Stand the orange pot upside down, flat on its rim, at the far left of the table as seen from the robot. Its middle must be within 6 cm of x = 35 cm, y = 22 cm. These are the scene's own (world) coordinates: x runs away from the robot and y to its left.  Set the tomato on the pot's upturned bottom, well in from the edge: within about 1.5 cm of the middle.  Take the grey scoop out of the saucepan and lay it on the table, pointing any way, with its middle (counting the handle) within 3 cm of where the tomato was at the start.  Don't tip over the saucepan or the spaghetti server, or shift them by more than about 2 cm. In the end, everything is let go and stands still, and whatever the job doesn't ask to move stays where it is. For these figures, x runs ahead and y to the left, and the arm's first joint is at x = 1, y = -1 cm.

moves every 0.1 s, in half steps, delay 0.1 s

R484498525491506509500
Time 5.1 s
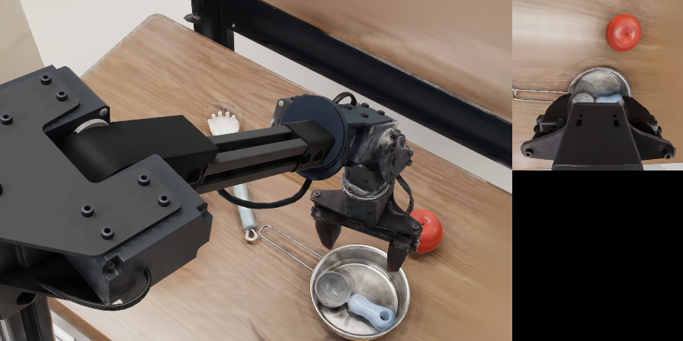C556 R526634318513599493412515546056

R474492550481514514500
R484494545489506507500
R474498548487506511500
R464494553477514518500
R459496561478514520500
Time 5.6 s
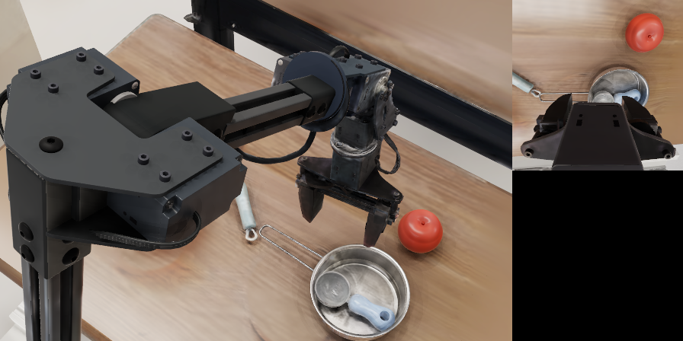C556 R521633326500597477416512552056

R455498560478514520500
R456498552478516520500
R456498550480516522500
R455500544480516522500
R457500540480516522500
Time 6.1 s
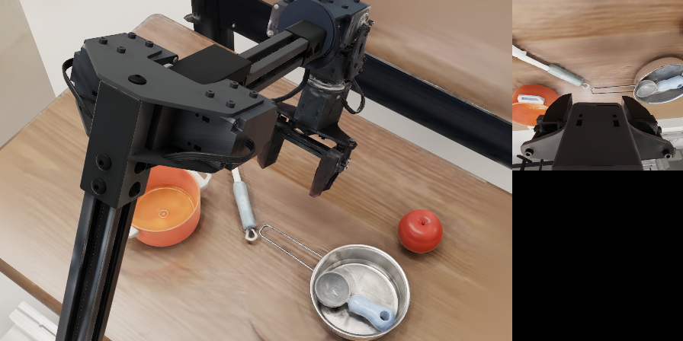C556 R509632339475588459422506562056

R457500538480516524500
R457498536480516524500
R456502532480518522500
R458506529482518522500
R475504518489510513500
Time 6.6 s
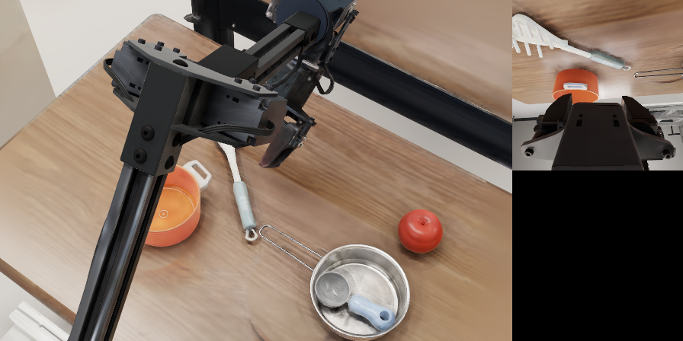C556 R498632347448570451432501573056

R487514509494506504500
R484520505494506504500
R484522503494506506500
R486518503496506504500
R490516503496506502500
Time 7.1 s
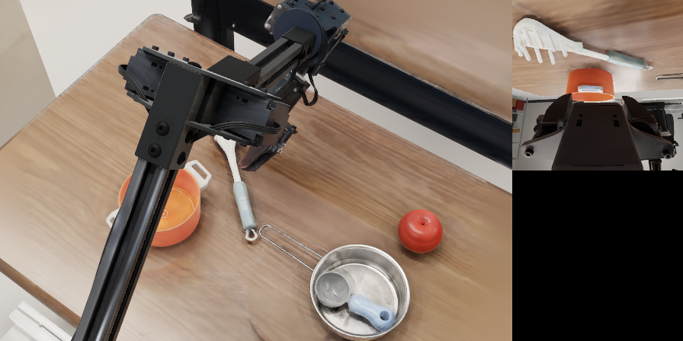C556 R494636349439561449436500577056

R492512505496504500500
R492514505498504500500
R490514505498504500500
R490514505498504500500
R494510504
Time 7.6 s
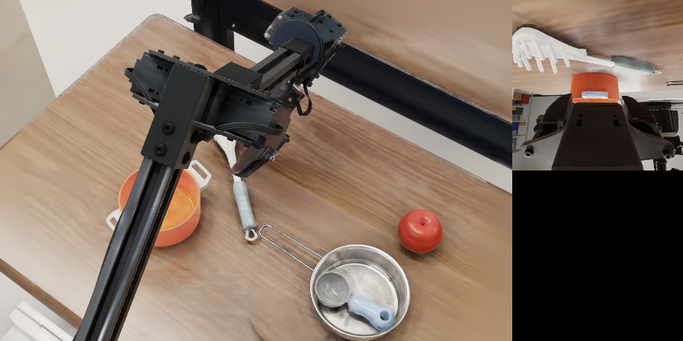C556 R492639349436557450438499578056

R496504504
R498500504
R498500504
R498500504
R498502504
hold
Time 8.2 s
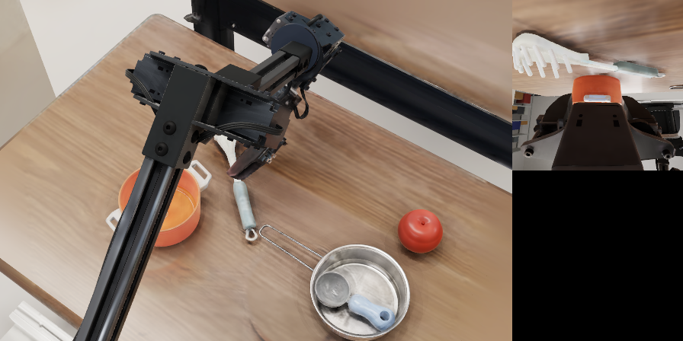C556 R491640349435557450438500579056

hold
hold
hold
R493504493498500502500
R485510487496500504500
R483510485496500504500
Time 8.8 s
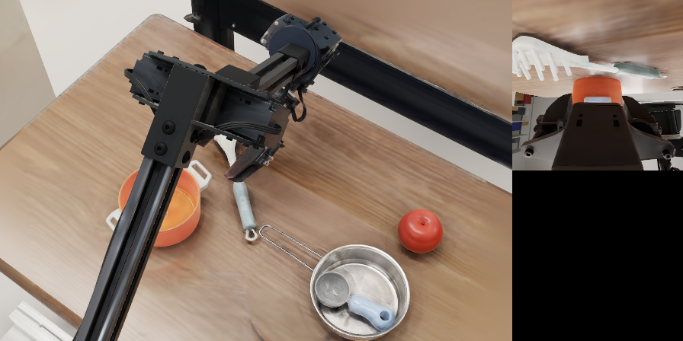C556 R490641349435556449439501579056

R489504493
R492502495
R492502497
R490504495
R489504493
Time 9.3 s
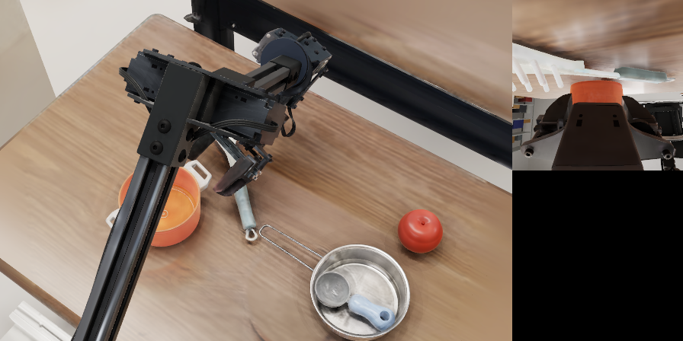C556 R487643346434555448440503580056

R489504493
R494502496
R498498500502500502460
R500496502502500502460
R500496500502498502460
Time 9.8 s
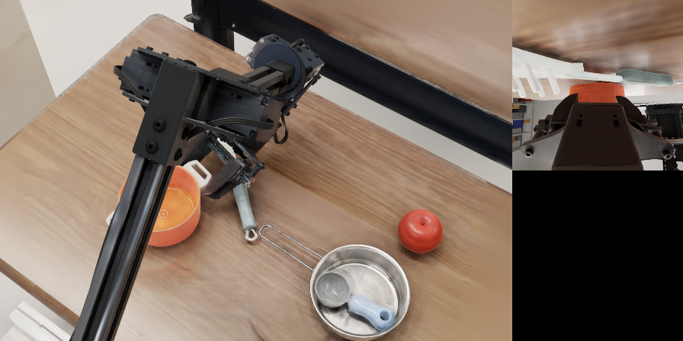C556 R486645345434554448440502580039

R500498500500498502466
R500498500500500502466
R500498500500500500466
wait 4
R500474502507500493490
R500448502511500487490
R500440504518494478490
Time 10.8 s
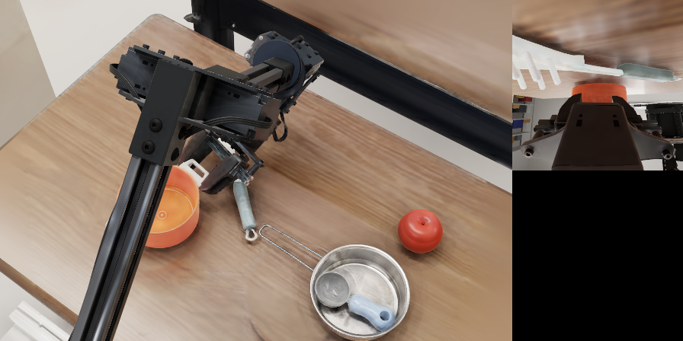C556 R486642345434556450440501580034

R498446506522490472490
R495456508524486470490
R493462511524484472490
R493470511524482474490
R493474513524480474490
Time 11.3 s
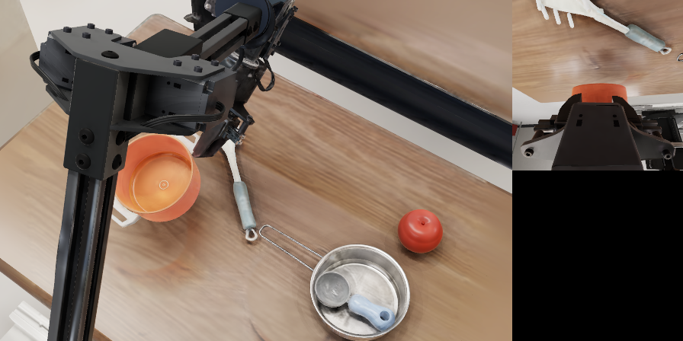C556 R484631347451576458434499575034

R493480511524480476490
R493482513524480476490
R493482513524478478490
R491482513526478480490
R491482513526478480490
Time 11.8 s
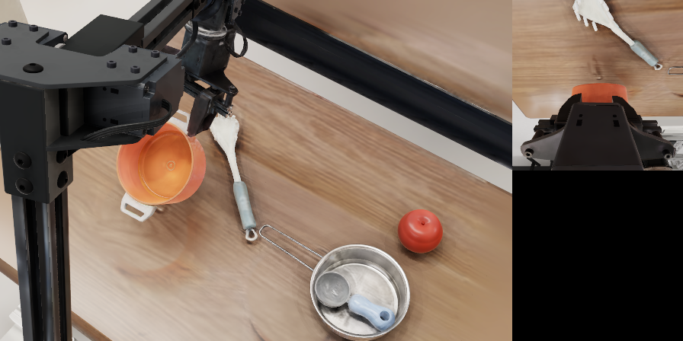C556 R482625350477593471421499561034

R491484513527476482490
R489484515527476484490
R491484515527476484490
R491486515527476486490
R489488517529478486490
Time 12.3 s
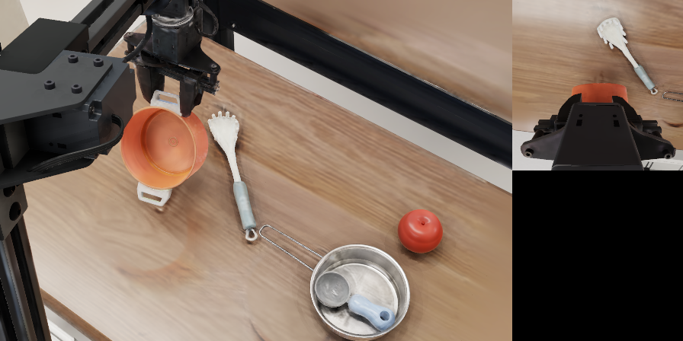C556 R480622354494600492410498543034

R489490517531478487490
R487492517531478489490
R487494517531480489490
R489494519533482489490
R487496519533484489490
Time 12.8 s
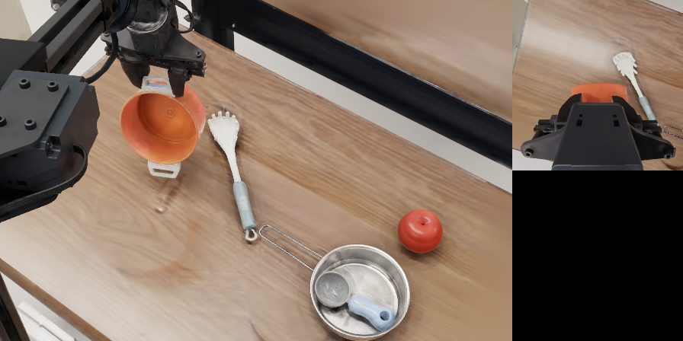C556 R477621358502598521403497526034

R486498521533486491490
R482498524536486493490
R482498524536486495490
R482502524534486495490
R482502526536488497490
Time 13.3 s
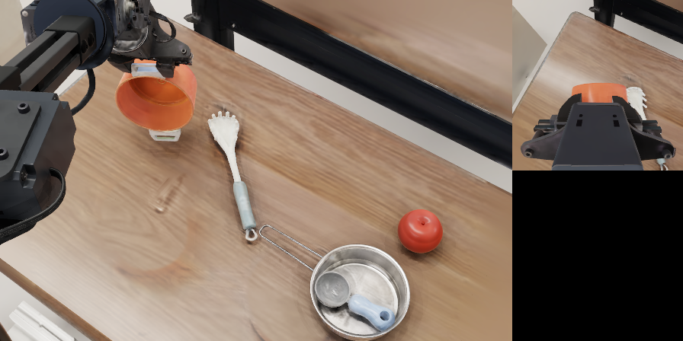C556 R474621364504586551401497513034

R484502521536490497490
R483506519536494497490
R485508517536494497490
R485514515536496497490
R489524509530496498490
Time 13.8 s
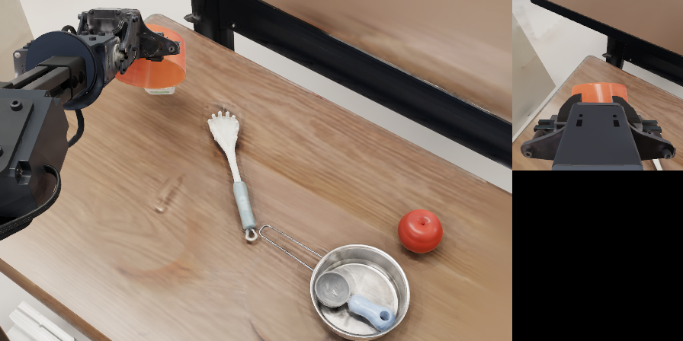C556 R470620371503562579400498505034

R491526507524498500490
R493522507520498498490
R492520505518500499490
R492522505518500499490
R492522505516500499490
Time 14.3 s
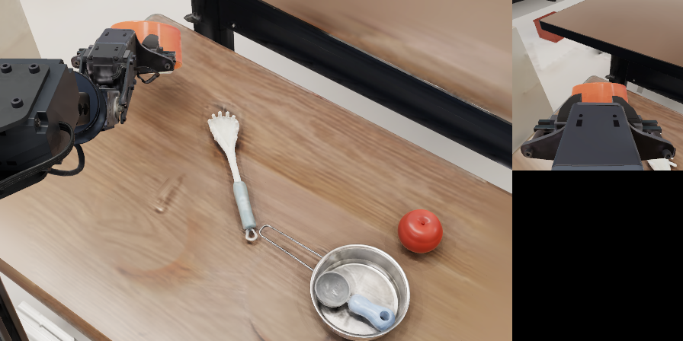C556 R469623373503542591400499504034

R494522502514500499490
R496516500506498500490
R498512498
R498504500
R500504500
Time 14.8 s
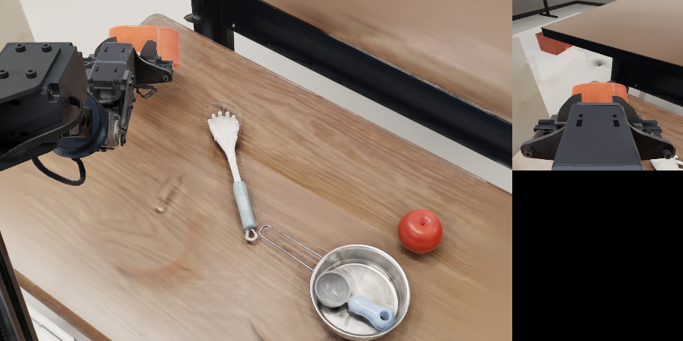C556 R468626374503534594400499504034

R500504498
R500504498
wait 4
R502514494500502500508
R501530488
R498542474
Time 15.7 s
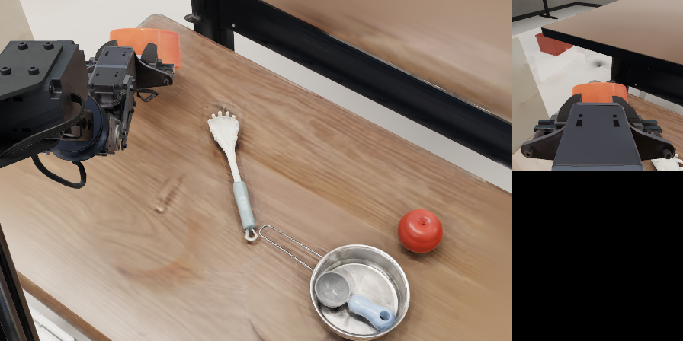C556 R468628373503533594400499504035

R495544464
R495554460
R497562462494498498500
R498546474492498499500
R499540482492500501500
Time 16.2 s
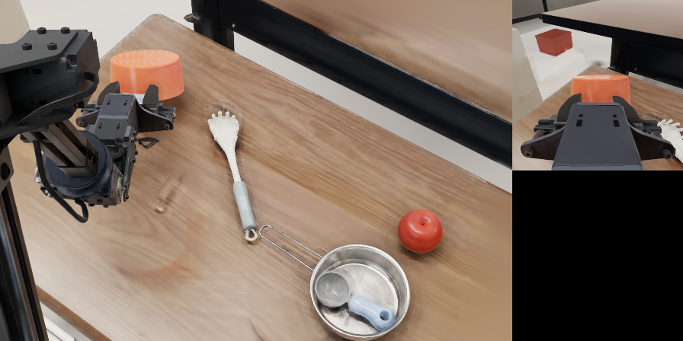C556 R468637366504532595400500504035

R499536486
R499534488
R499530490
R501526492
R500524494
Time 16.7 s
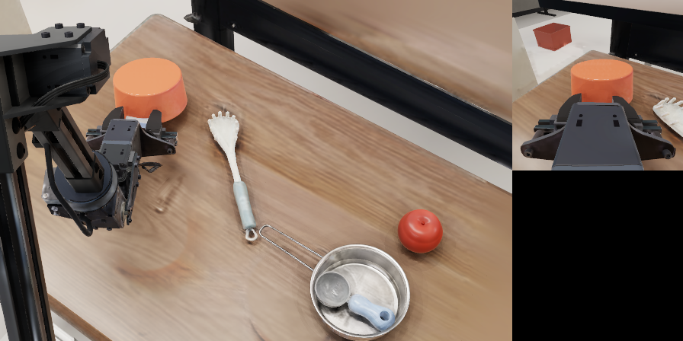C556 R468644364504533594400500505035

R500522494
R500524494
R498524496
R500526496
R500524496
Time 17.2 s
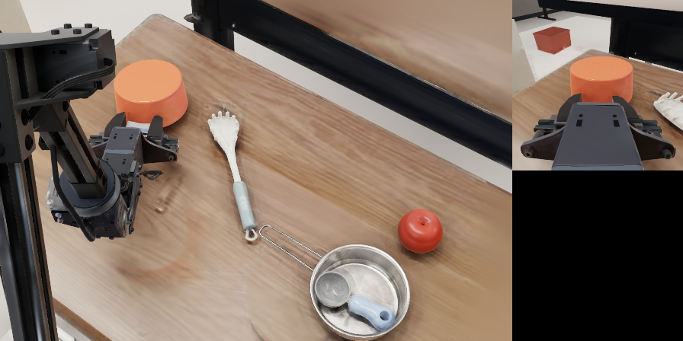C556 R468646364505530595400500505035

R500518496
R498516494
R498514494
R498514496
R498510496
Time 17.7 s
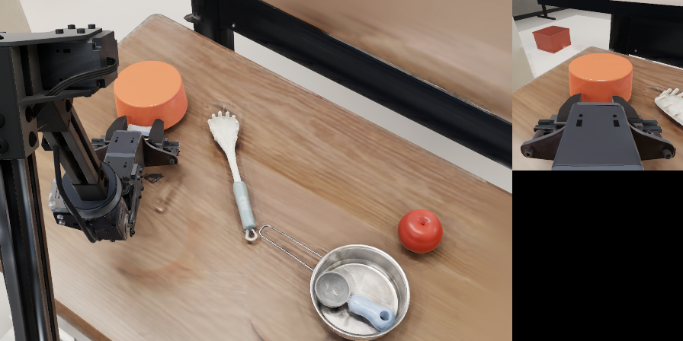C556 R468647363505531595400500505035

R500510496
R500508496
R498504498
R498504498
hold
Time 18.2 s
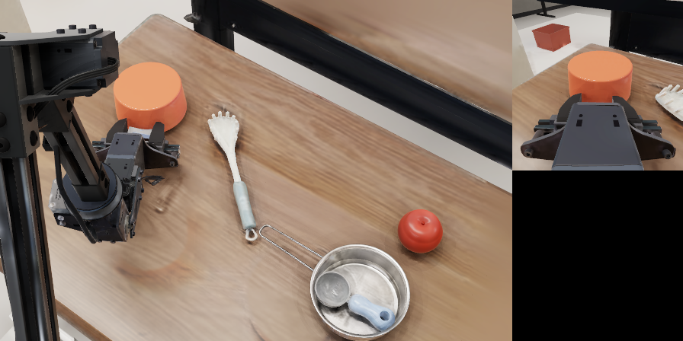C556 R468648363505532595400500505035

hold
R500500500500500500521
R500500500500500500521
R500496502502500500513
R504498502
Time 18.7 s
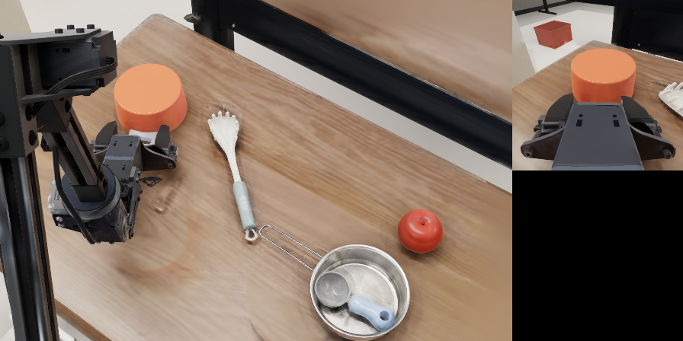C556 R467649363504533594400500504054

R504498502
R504498502
R502496502
R501466488492500499500
R500434476480500500500
R514420477474504502500
R533416489476508504500
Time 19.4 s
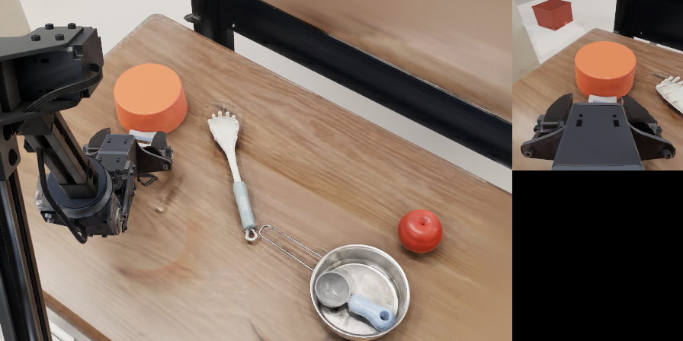C556 R467647359502545589400499503055

R549436488472514504500
R559448489474520504500
R563464489476522506500
R569472488476524506500
R577482482476526504500
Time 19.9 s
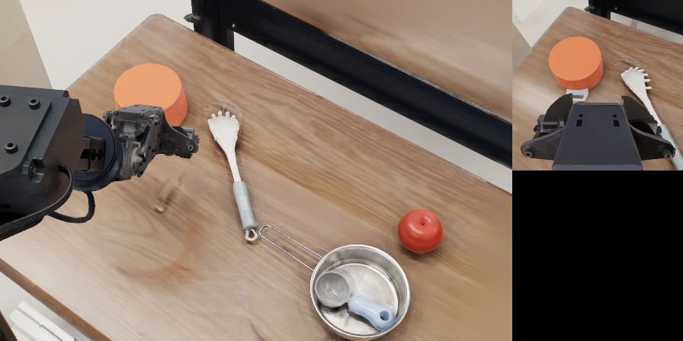C556 R477637352508574567401497516055

R577484482478526504500
R552486492488518503500
R555486490490518503500
R565488483484520505500
R559486487490518503500
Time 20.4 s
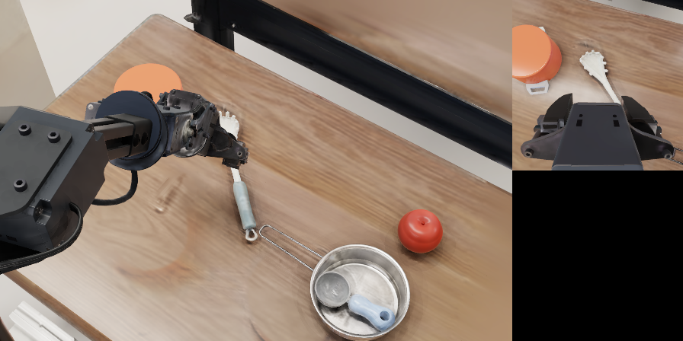C556 R491636348514586548405498532055

R561488485490520503500
R567492481484522505500
R563492483488522505500
R565494483488522505500
R570496476485524509500
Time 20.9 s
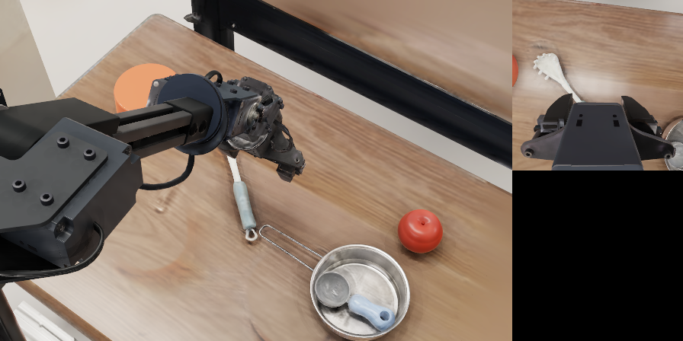C556 R504635344516593534412498547055

R567496479489520507500
R571496478489522507500
R572498474485522509500
R569498479489520509500
R570500474489522509500
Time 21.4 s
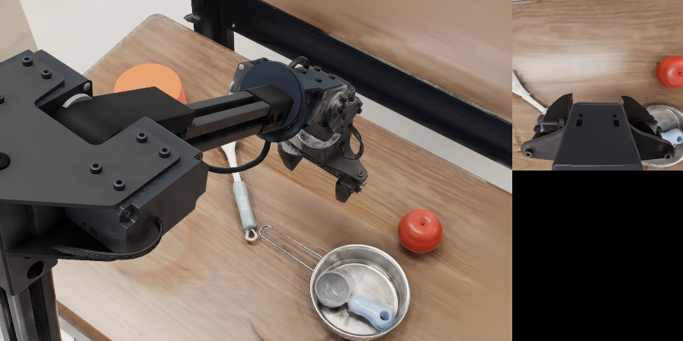C556 R519635339512598518422498562055

R572498474487522511500
R570498476489522511500
R561506479493518509500
R549510482494514506500
R539510485494510504500
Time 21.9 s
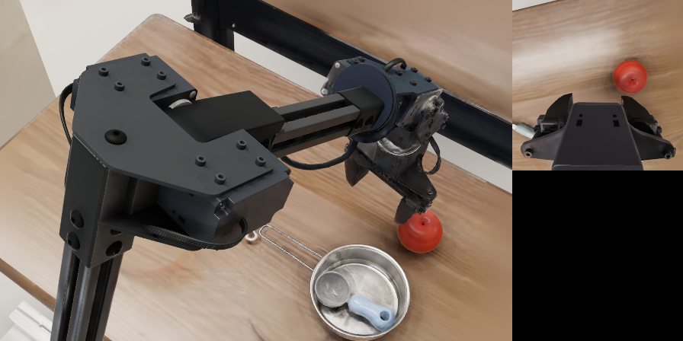C556 R533636334504600506432498573055

R531506489496508502500
R525504490498508502500
R523502492500506502500
R521502492500506502500
R521500492
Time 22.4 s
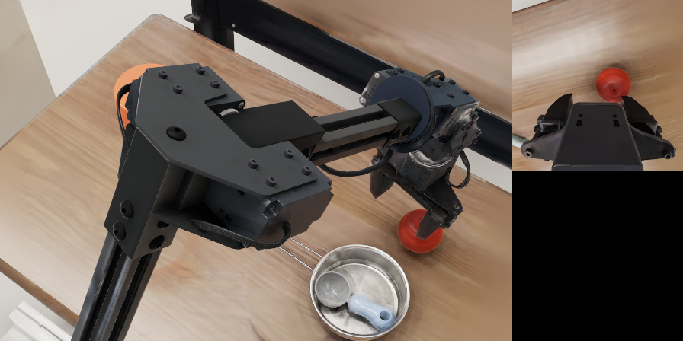C556 R539639332500600502436499577055

R521500492498504500500
R519500492498506500500
R516498495
R510496497
R510494499
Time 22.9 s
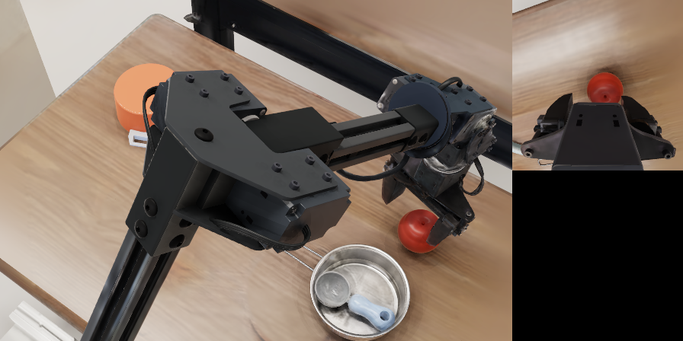C556 R541640331498600500438499579055

R508492499
R508492499
R506494500
R504494498
R504496500
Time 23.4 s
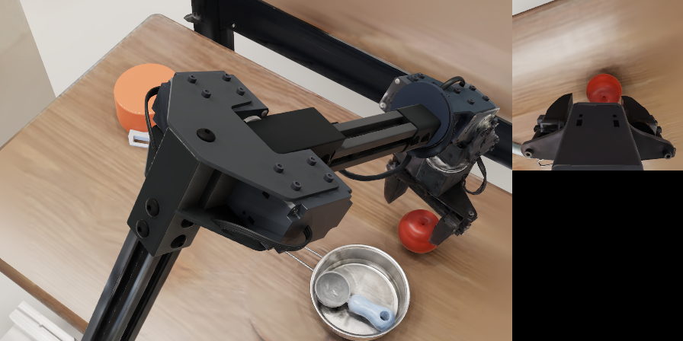C556 R542640331499600501438499579055

R504496498
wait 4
R504514498
R507526493
R509526491
R506520494
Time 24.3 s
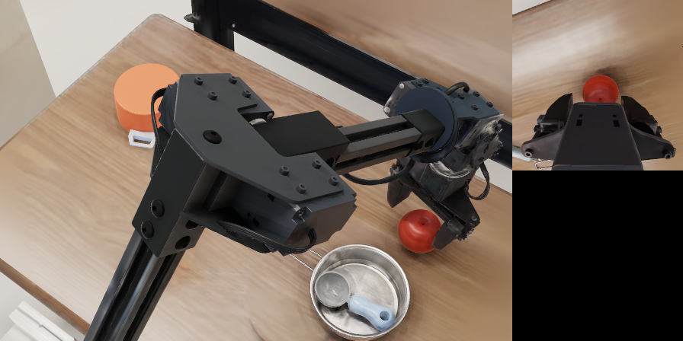C556 R543641330499600501439499580055

R502518498
R500518502
R500522502
R500522500
R498522500
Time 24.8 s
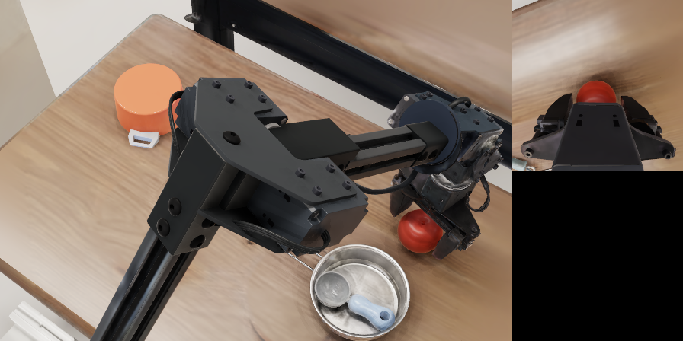C556 R544645330499600501440499580055

R498520500
R500514500500498500494
R500508502500498500494
R500504500500500500488
R498504500500500500488
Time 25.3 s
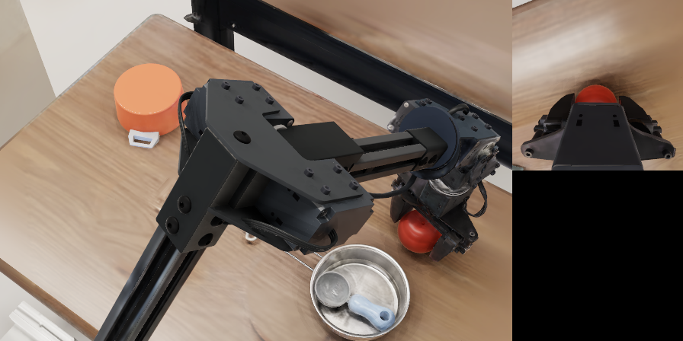C556 R544647330499600501440499580048

R498506500500500500488
R498504500500498500488
R500504500500498500488
R500502502500500500494
R500502502500500500494
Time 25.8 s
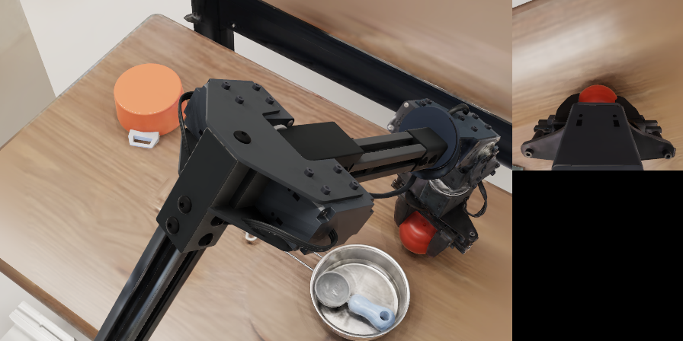C556 R544647330499600501439499580038

R498502500500500500494
R500502500500500500504
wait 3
R492470505
R485438507
R464438521
R451442534
R441456539
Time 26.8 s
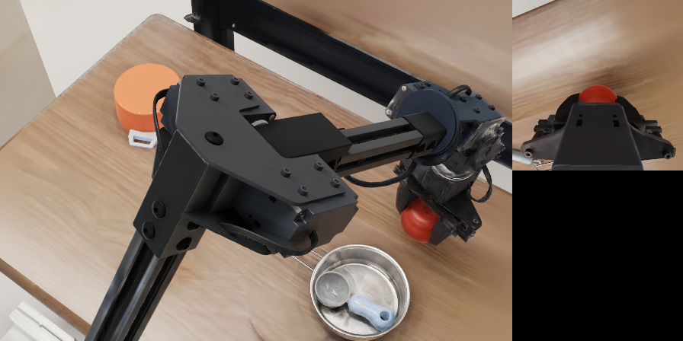C556 R542640331500600501441499581038

R433466543
R433470543500498500500
R429472544
R452480528
R452482526
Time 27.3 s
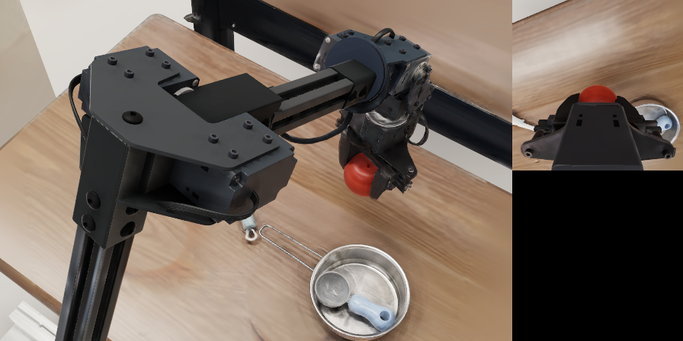C556 R528634340499600501441499581038

R440482533500500500500
R427482542
R448484528
R448486526
R438486531
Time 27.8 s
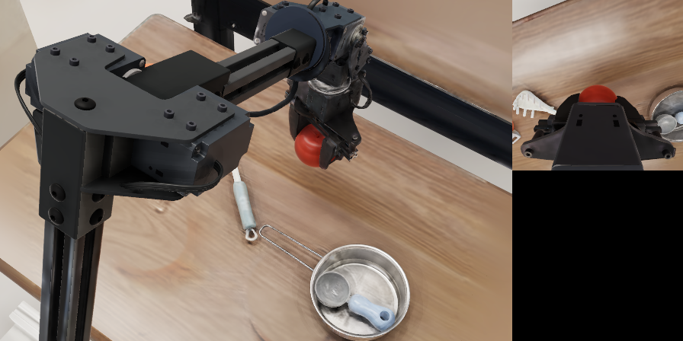C556 R516633348499600501441498581038

R429484540500498500500
R446486528
R448488526
R442488533
R431488540
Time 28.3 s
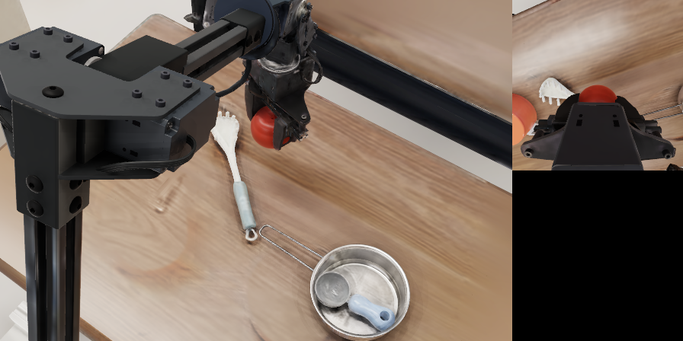C556 R506632353498600500443499582038

R446490530
R448496526498496500500
R440492533
R431492538
R444494527
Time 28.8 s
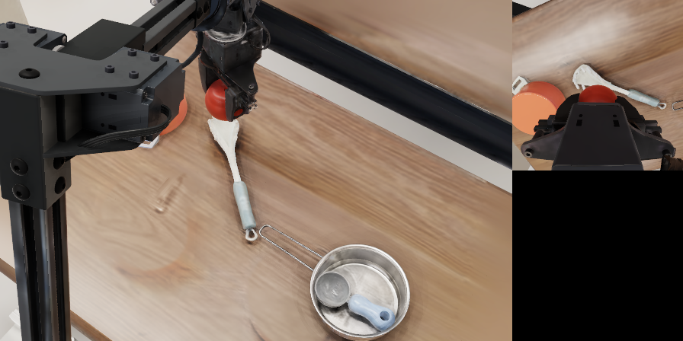C556 R492631362499600500443499582038

R448496524
R442498531498502500500
R433496537
R446498524
R457504517
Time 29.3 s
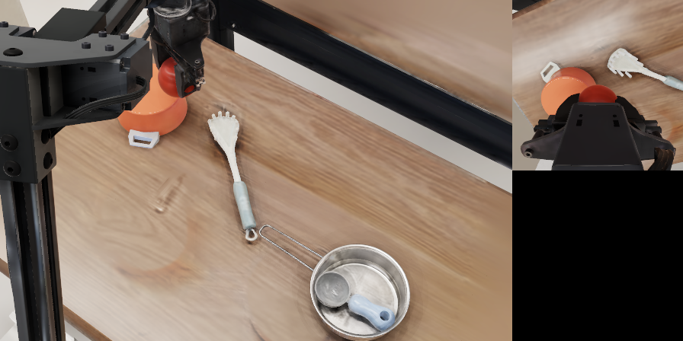C556 R479631370499600500443499582038

R461510517
R463512517
R467508513
R471504510
R477504508
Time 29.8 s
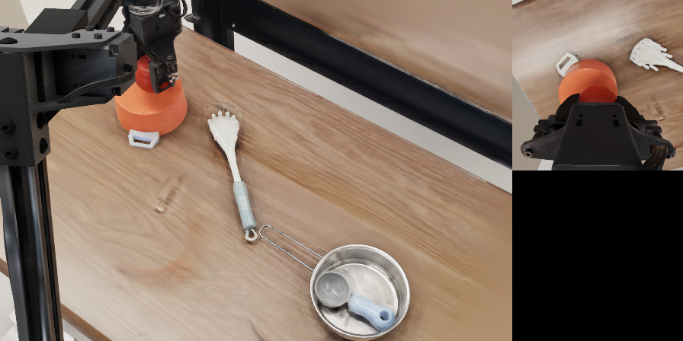C556 R473634373499600500443500582038

R480500506
R486502503
R490506501
R490508501
R490510499
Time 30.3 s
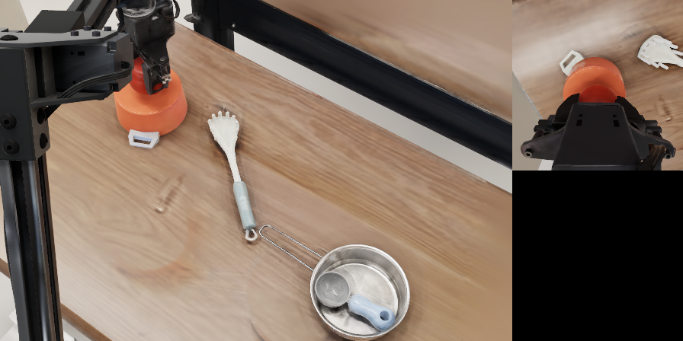C556 R471637374499600499443500582038

R490504499
R492498501
R490496503
R492496503
R492496503
R490496503
R492498501
R494500498
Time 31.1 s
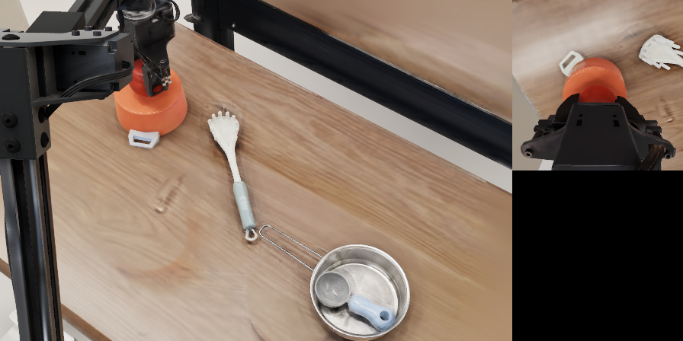C556 R471637375499600499443500582038

R496498500
hold
hold
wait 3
R502500500500502500518
R502498500500502500518
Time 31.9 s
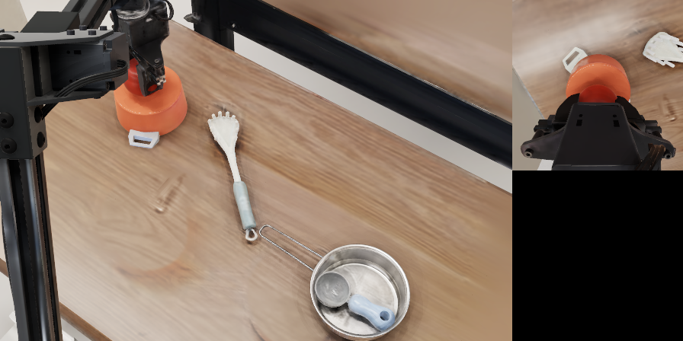C556 R469637375499600499442500582041

R500500500500500500512
hold
hold
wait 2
R502470500
R504442498
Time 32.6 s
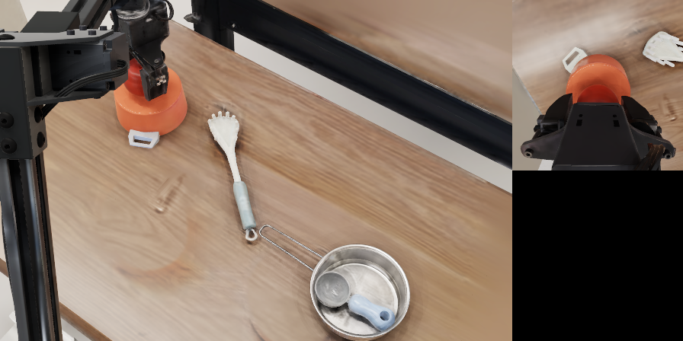C556 R469637375499600499442500582055

R520446476500512500500
R539456461504522500500
R546468452502524500500
R556486447500528500496
R558492447502528500500
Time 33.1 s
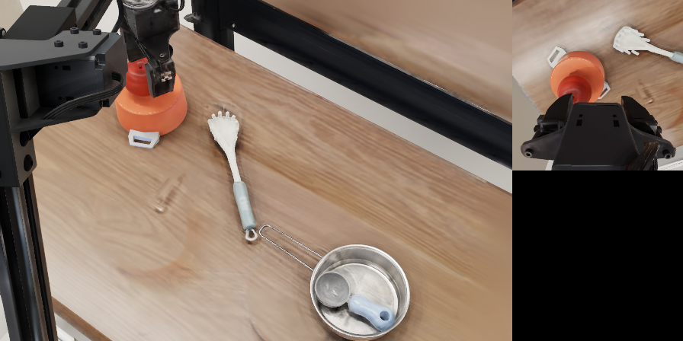C556 R474628367499600498453501588054

R556494445502528498500
R556496445502528498493
R558496443502528500494
R556498443500528500500
R556498443500530500495
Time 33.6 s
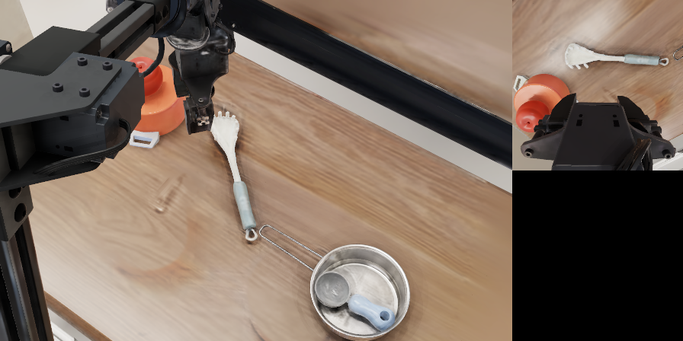C556 R487628354499600499474501597046

R556498443500530500495
R556498443502530498500
R558500441502530498495
R556502441500528500500
R556502441500530500500
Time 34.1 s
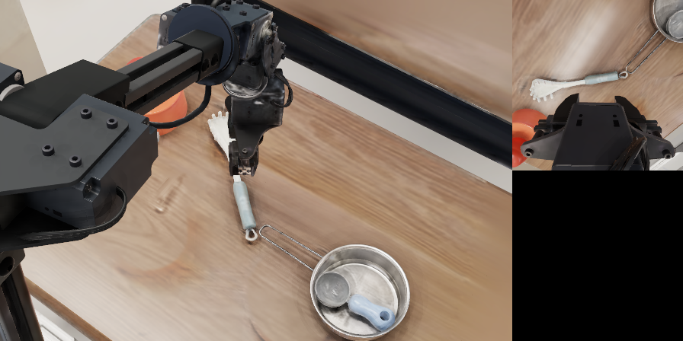C556 R500628341498600499498501600039

R556504441500530498500
R555506439500530498500
R556506441502528500500
R554508442502528500495
R554510442500530500495
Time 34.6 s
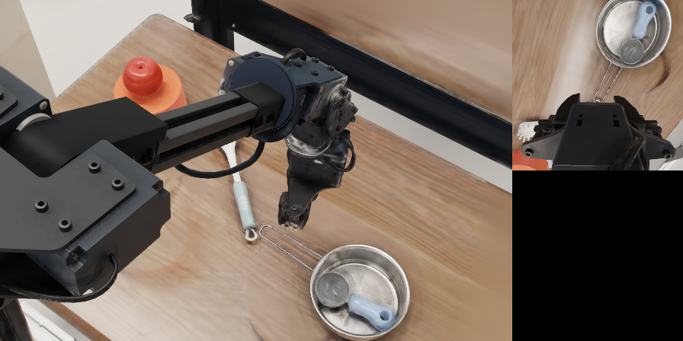C556 R513630328499600500523501597037

R550510444500528500500
R533506461500518500500
R524510468500514500500
R524514472500512500500
R524512472500512500500
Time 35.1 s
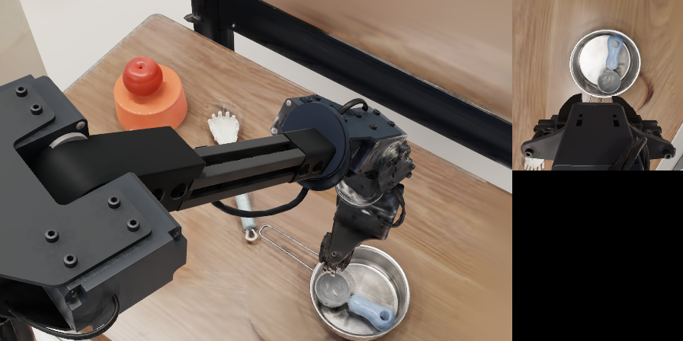C556 R523632319499600500540500592034

R520512474500510500500
R516512479500508500500
R513512483498508500500
R509510483498506502500
R509510483498504502500
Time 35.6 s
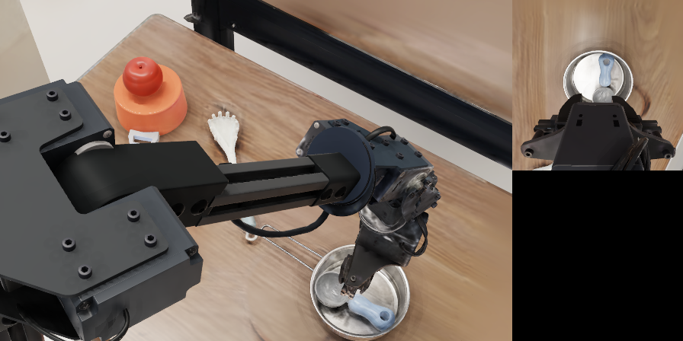C556 R527634314500600501546499589034

R511508485500506500500
R511510485500506500500
R507506489
R501506492
R500504494
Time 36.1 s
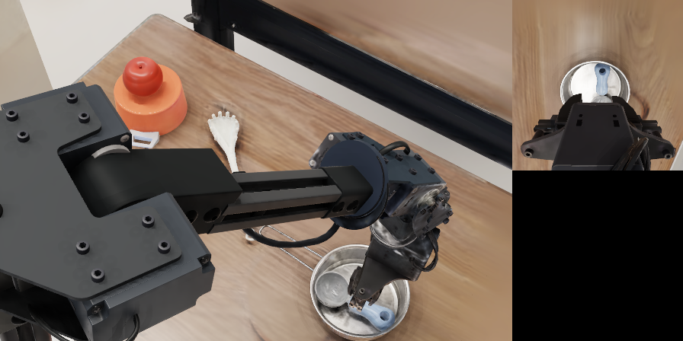C556 R529635312500600501550499587034

R500504494
R500504496
R502504496
R500504496
hold
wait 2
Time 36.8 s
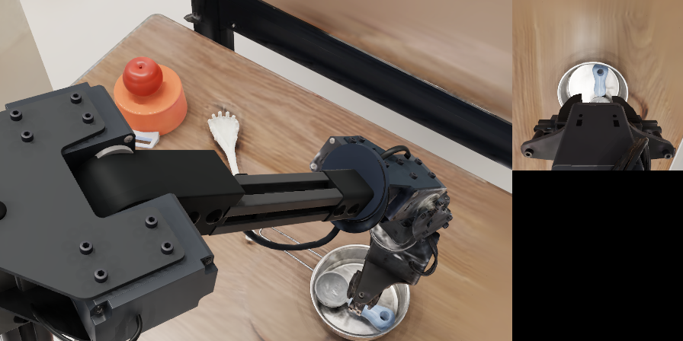C556 R529635311500600501550500587034

hold
R502520496
R500538494500502500500
R497530492
R498526494
R500528498
R498530496
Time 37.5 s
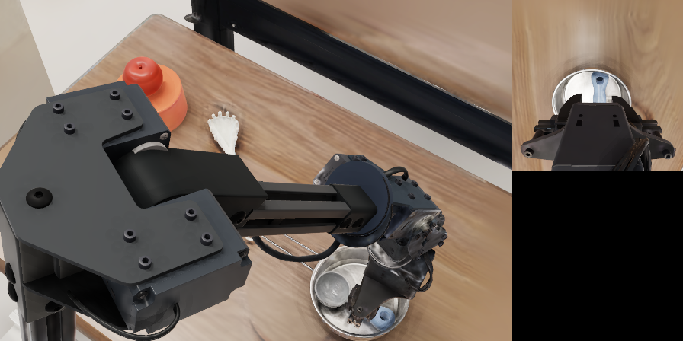C556 R529642311501600501550499587034

R498522496
R500516498
R500516500
R498516498
R498516498
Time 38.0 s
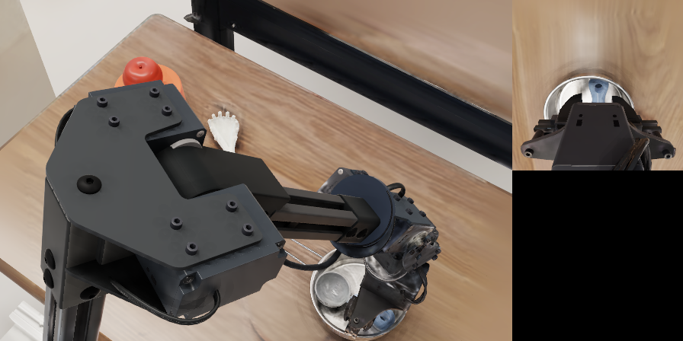C556 R529647310500600501550499586034

R498516498
R498514500
R498508500500502502466
R500502498500500502466
R500500500500500500480
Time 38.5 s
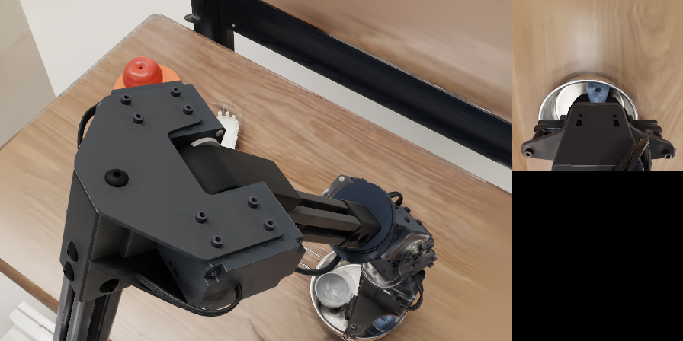C556 R529650310500600500550500586019

R500500500500502500482
R500500500500502500483
R500500500500500500483
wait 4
R502488504
R507476507
R509462507
R507452507
R524446526
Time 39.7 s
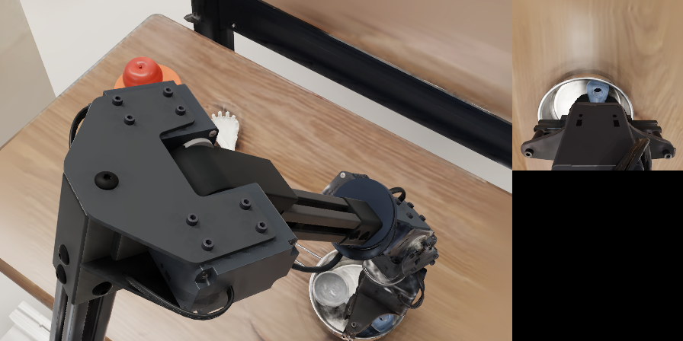C556 R529647310497600499550502587018

R539446541
R548470552
R549492558
R543508559
R536520553
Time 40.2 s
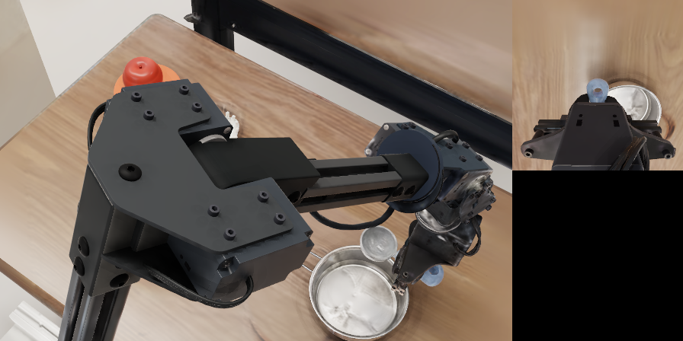C556 R541639319500600500551500586018

R528526544
R519528535
R514522529
R508512521
R499512516
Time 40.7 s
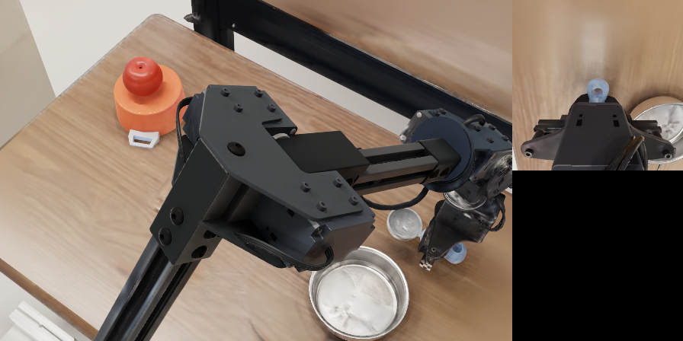C556 R548645326500600500551500586018

R495514512
R495514512
R495514510
R499514512
R499514512
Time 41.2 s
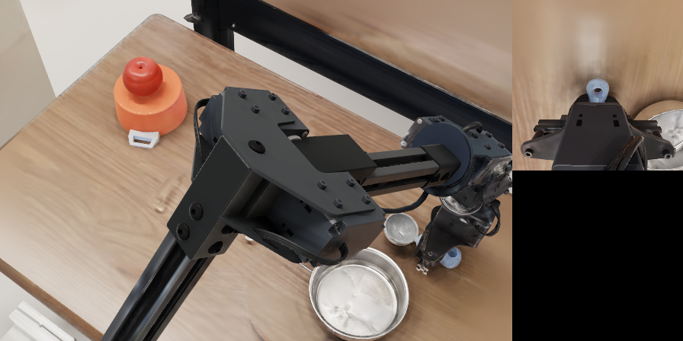C556 R548649326498600499551502586018

R499512512
R499504512
R495502510
R495502510
R495502510
R497502510
R497504510
R495502508
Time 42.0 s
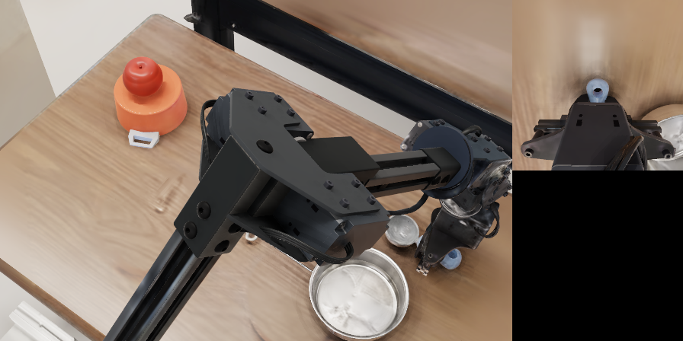C556 R548650327499600499551501586018

R496502504
R498502504
hold
hold
hold
hold
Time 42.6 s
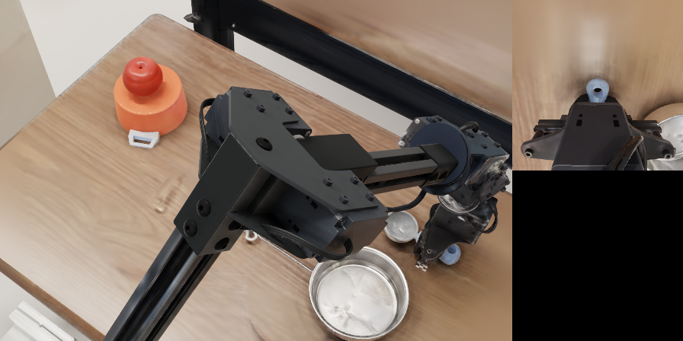C556 R548650328500600500550500586018

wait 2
R500500498500500500519
R498502498500500500519
R500500500500500500515
R502496500
R502496500
hold
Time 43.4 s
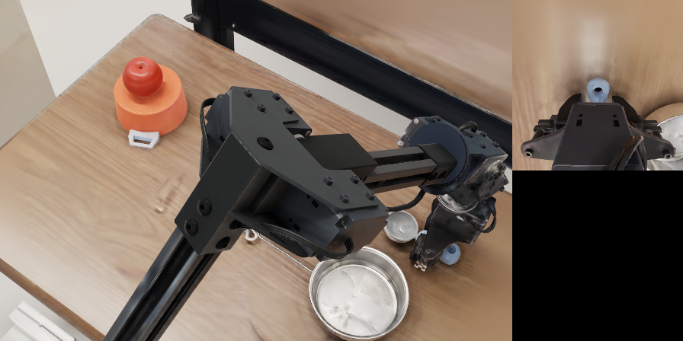C556 R548651328500600500550501586035

hold
R502468498500502500508
R502436500500500500508
R496408494500500500517
R493384493502500496514
R498420496504500494508
R502464500
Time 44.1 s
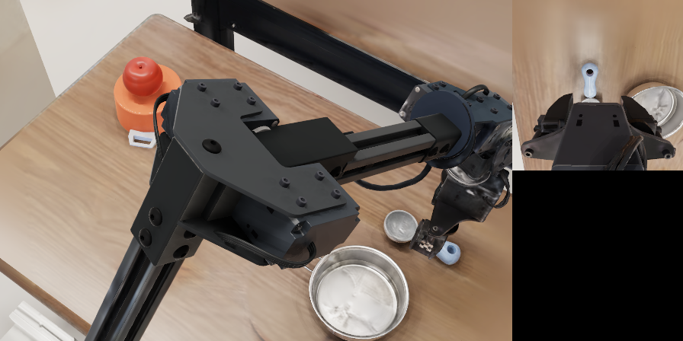C556 R546636327498600498550502587054

R502490498
R500494498
R500494498
R502494498
R502496498
R500496498
hold
R500496500
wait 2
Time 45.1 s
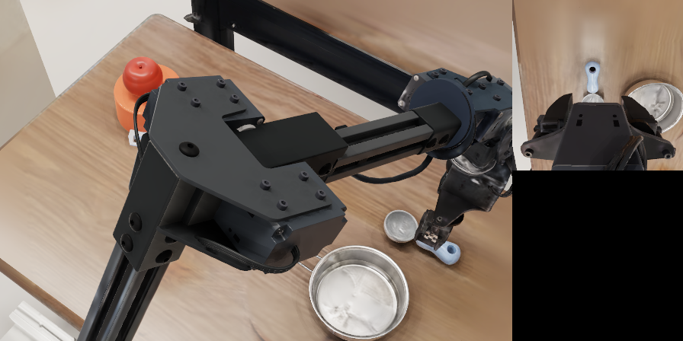C556 R546633327500600499550501587055

hold
hold
hold
hold
hold
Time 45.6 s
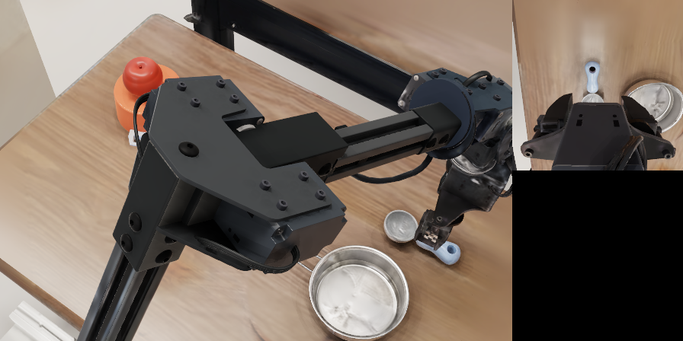C556 R546633327500600499550501587055

hold
hold
hold
hold
hold
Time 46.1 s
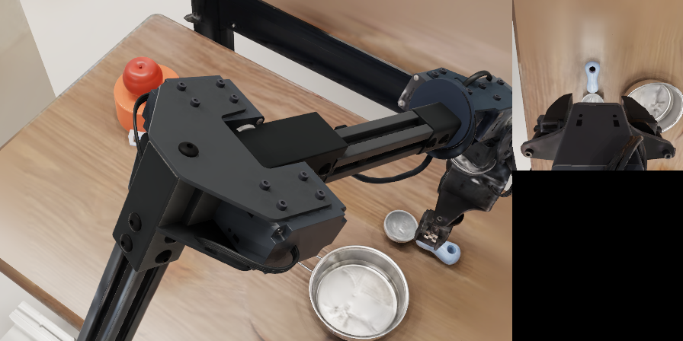C556 R546633327500600499550501587055

done
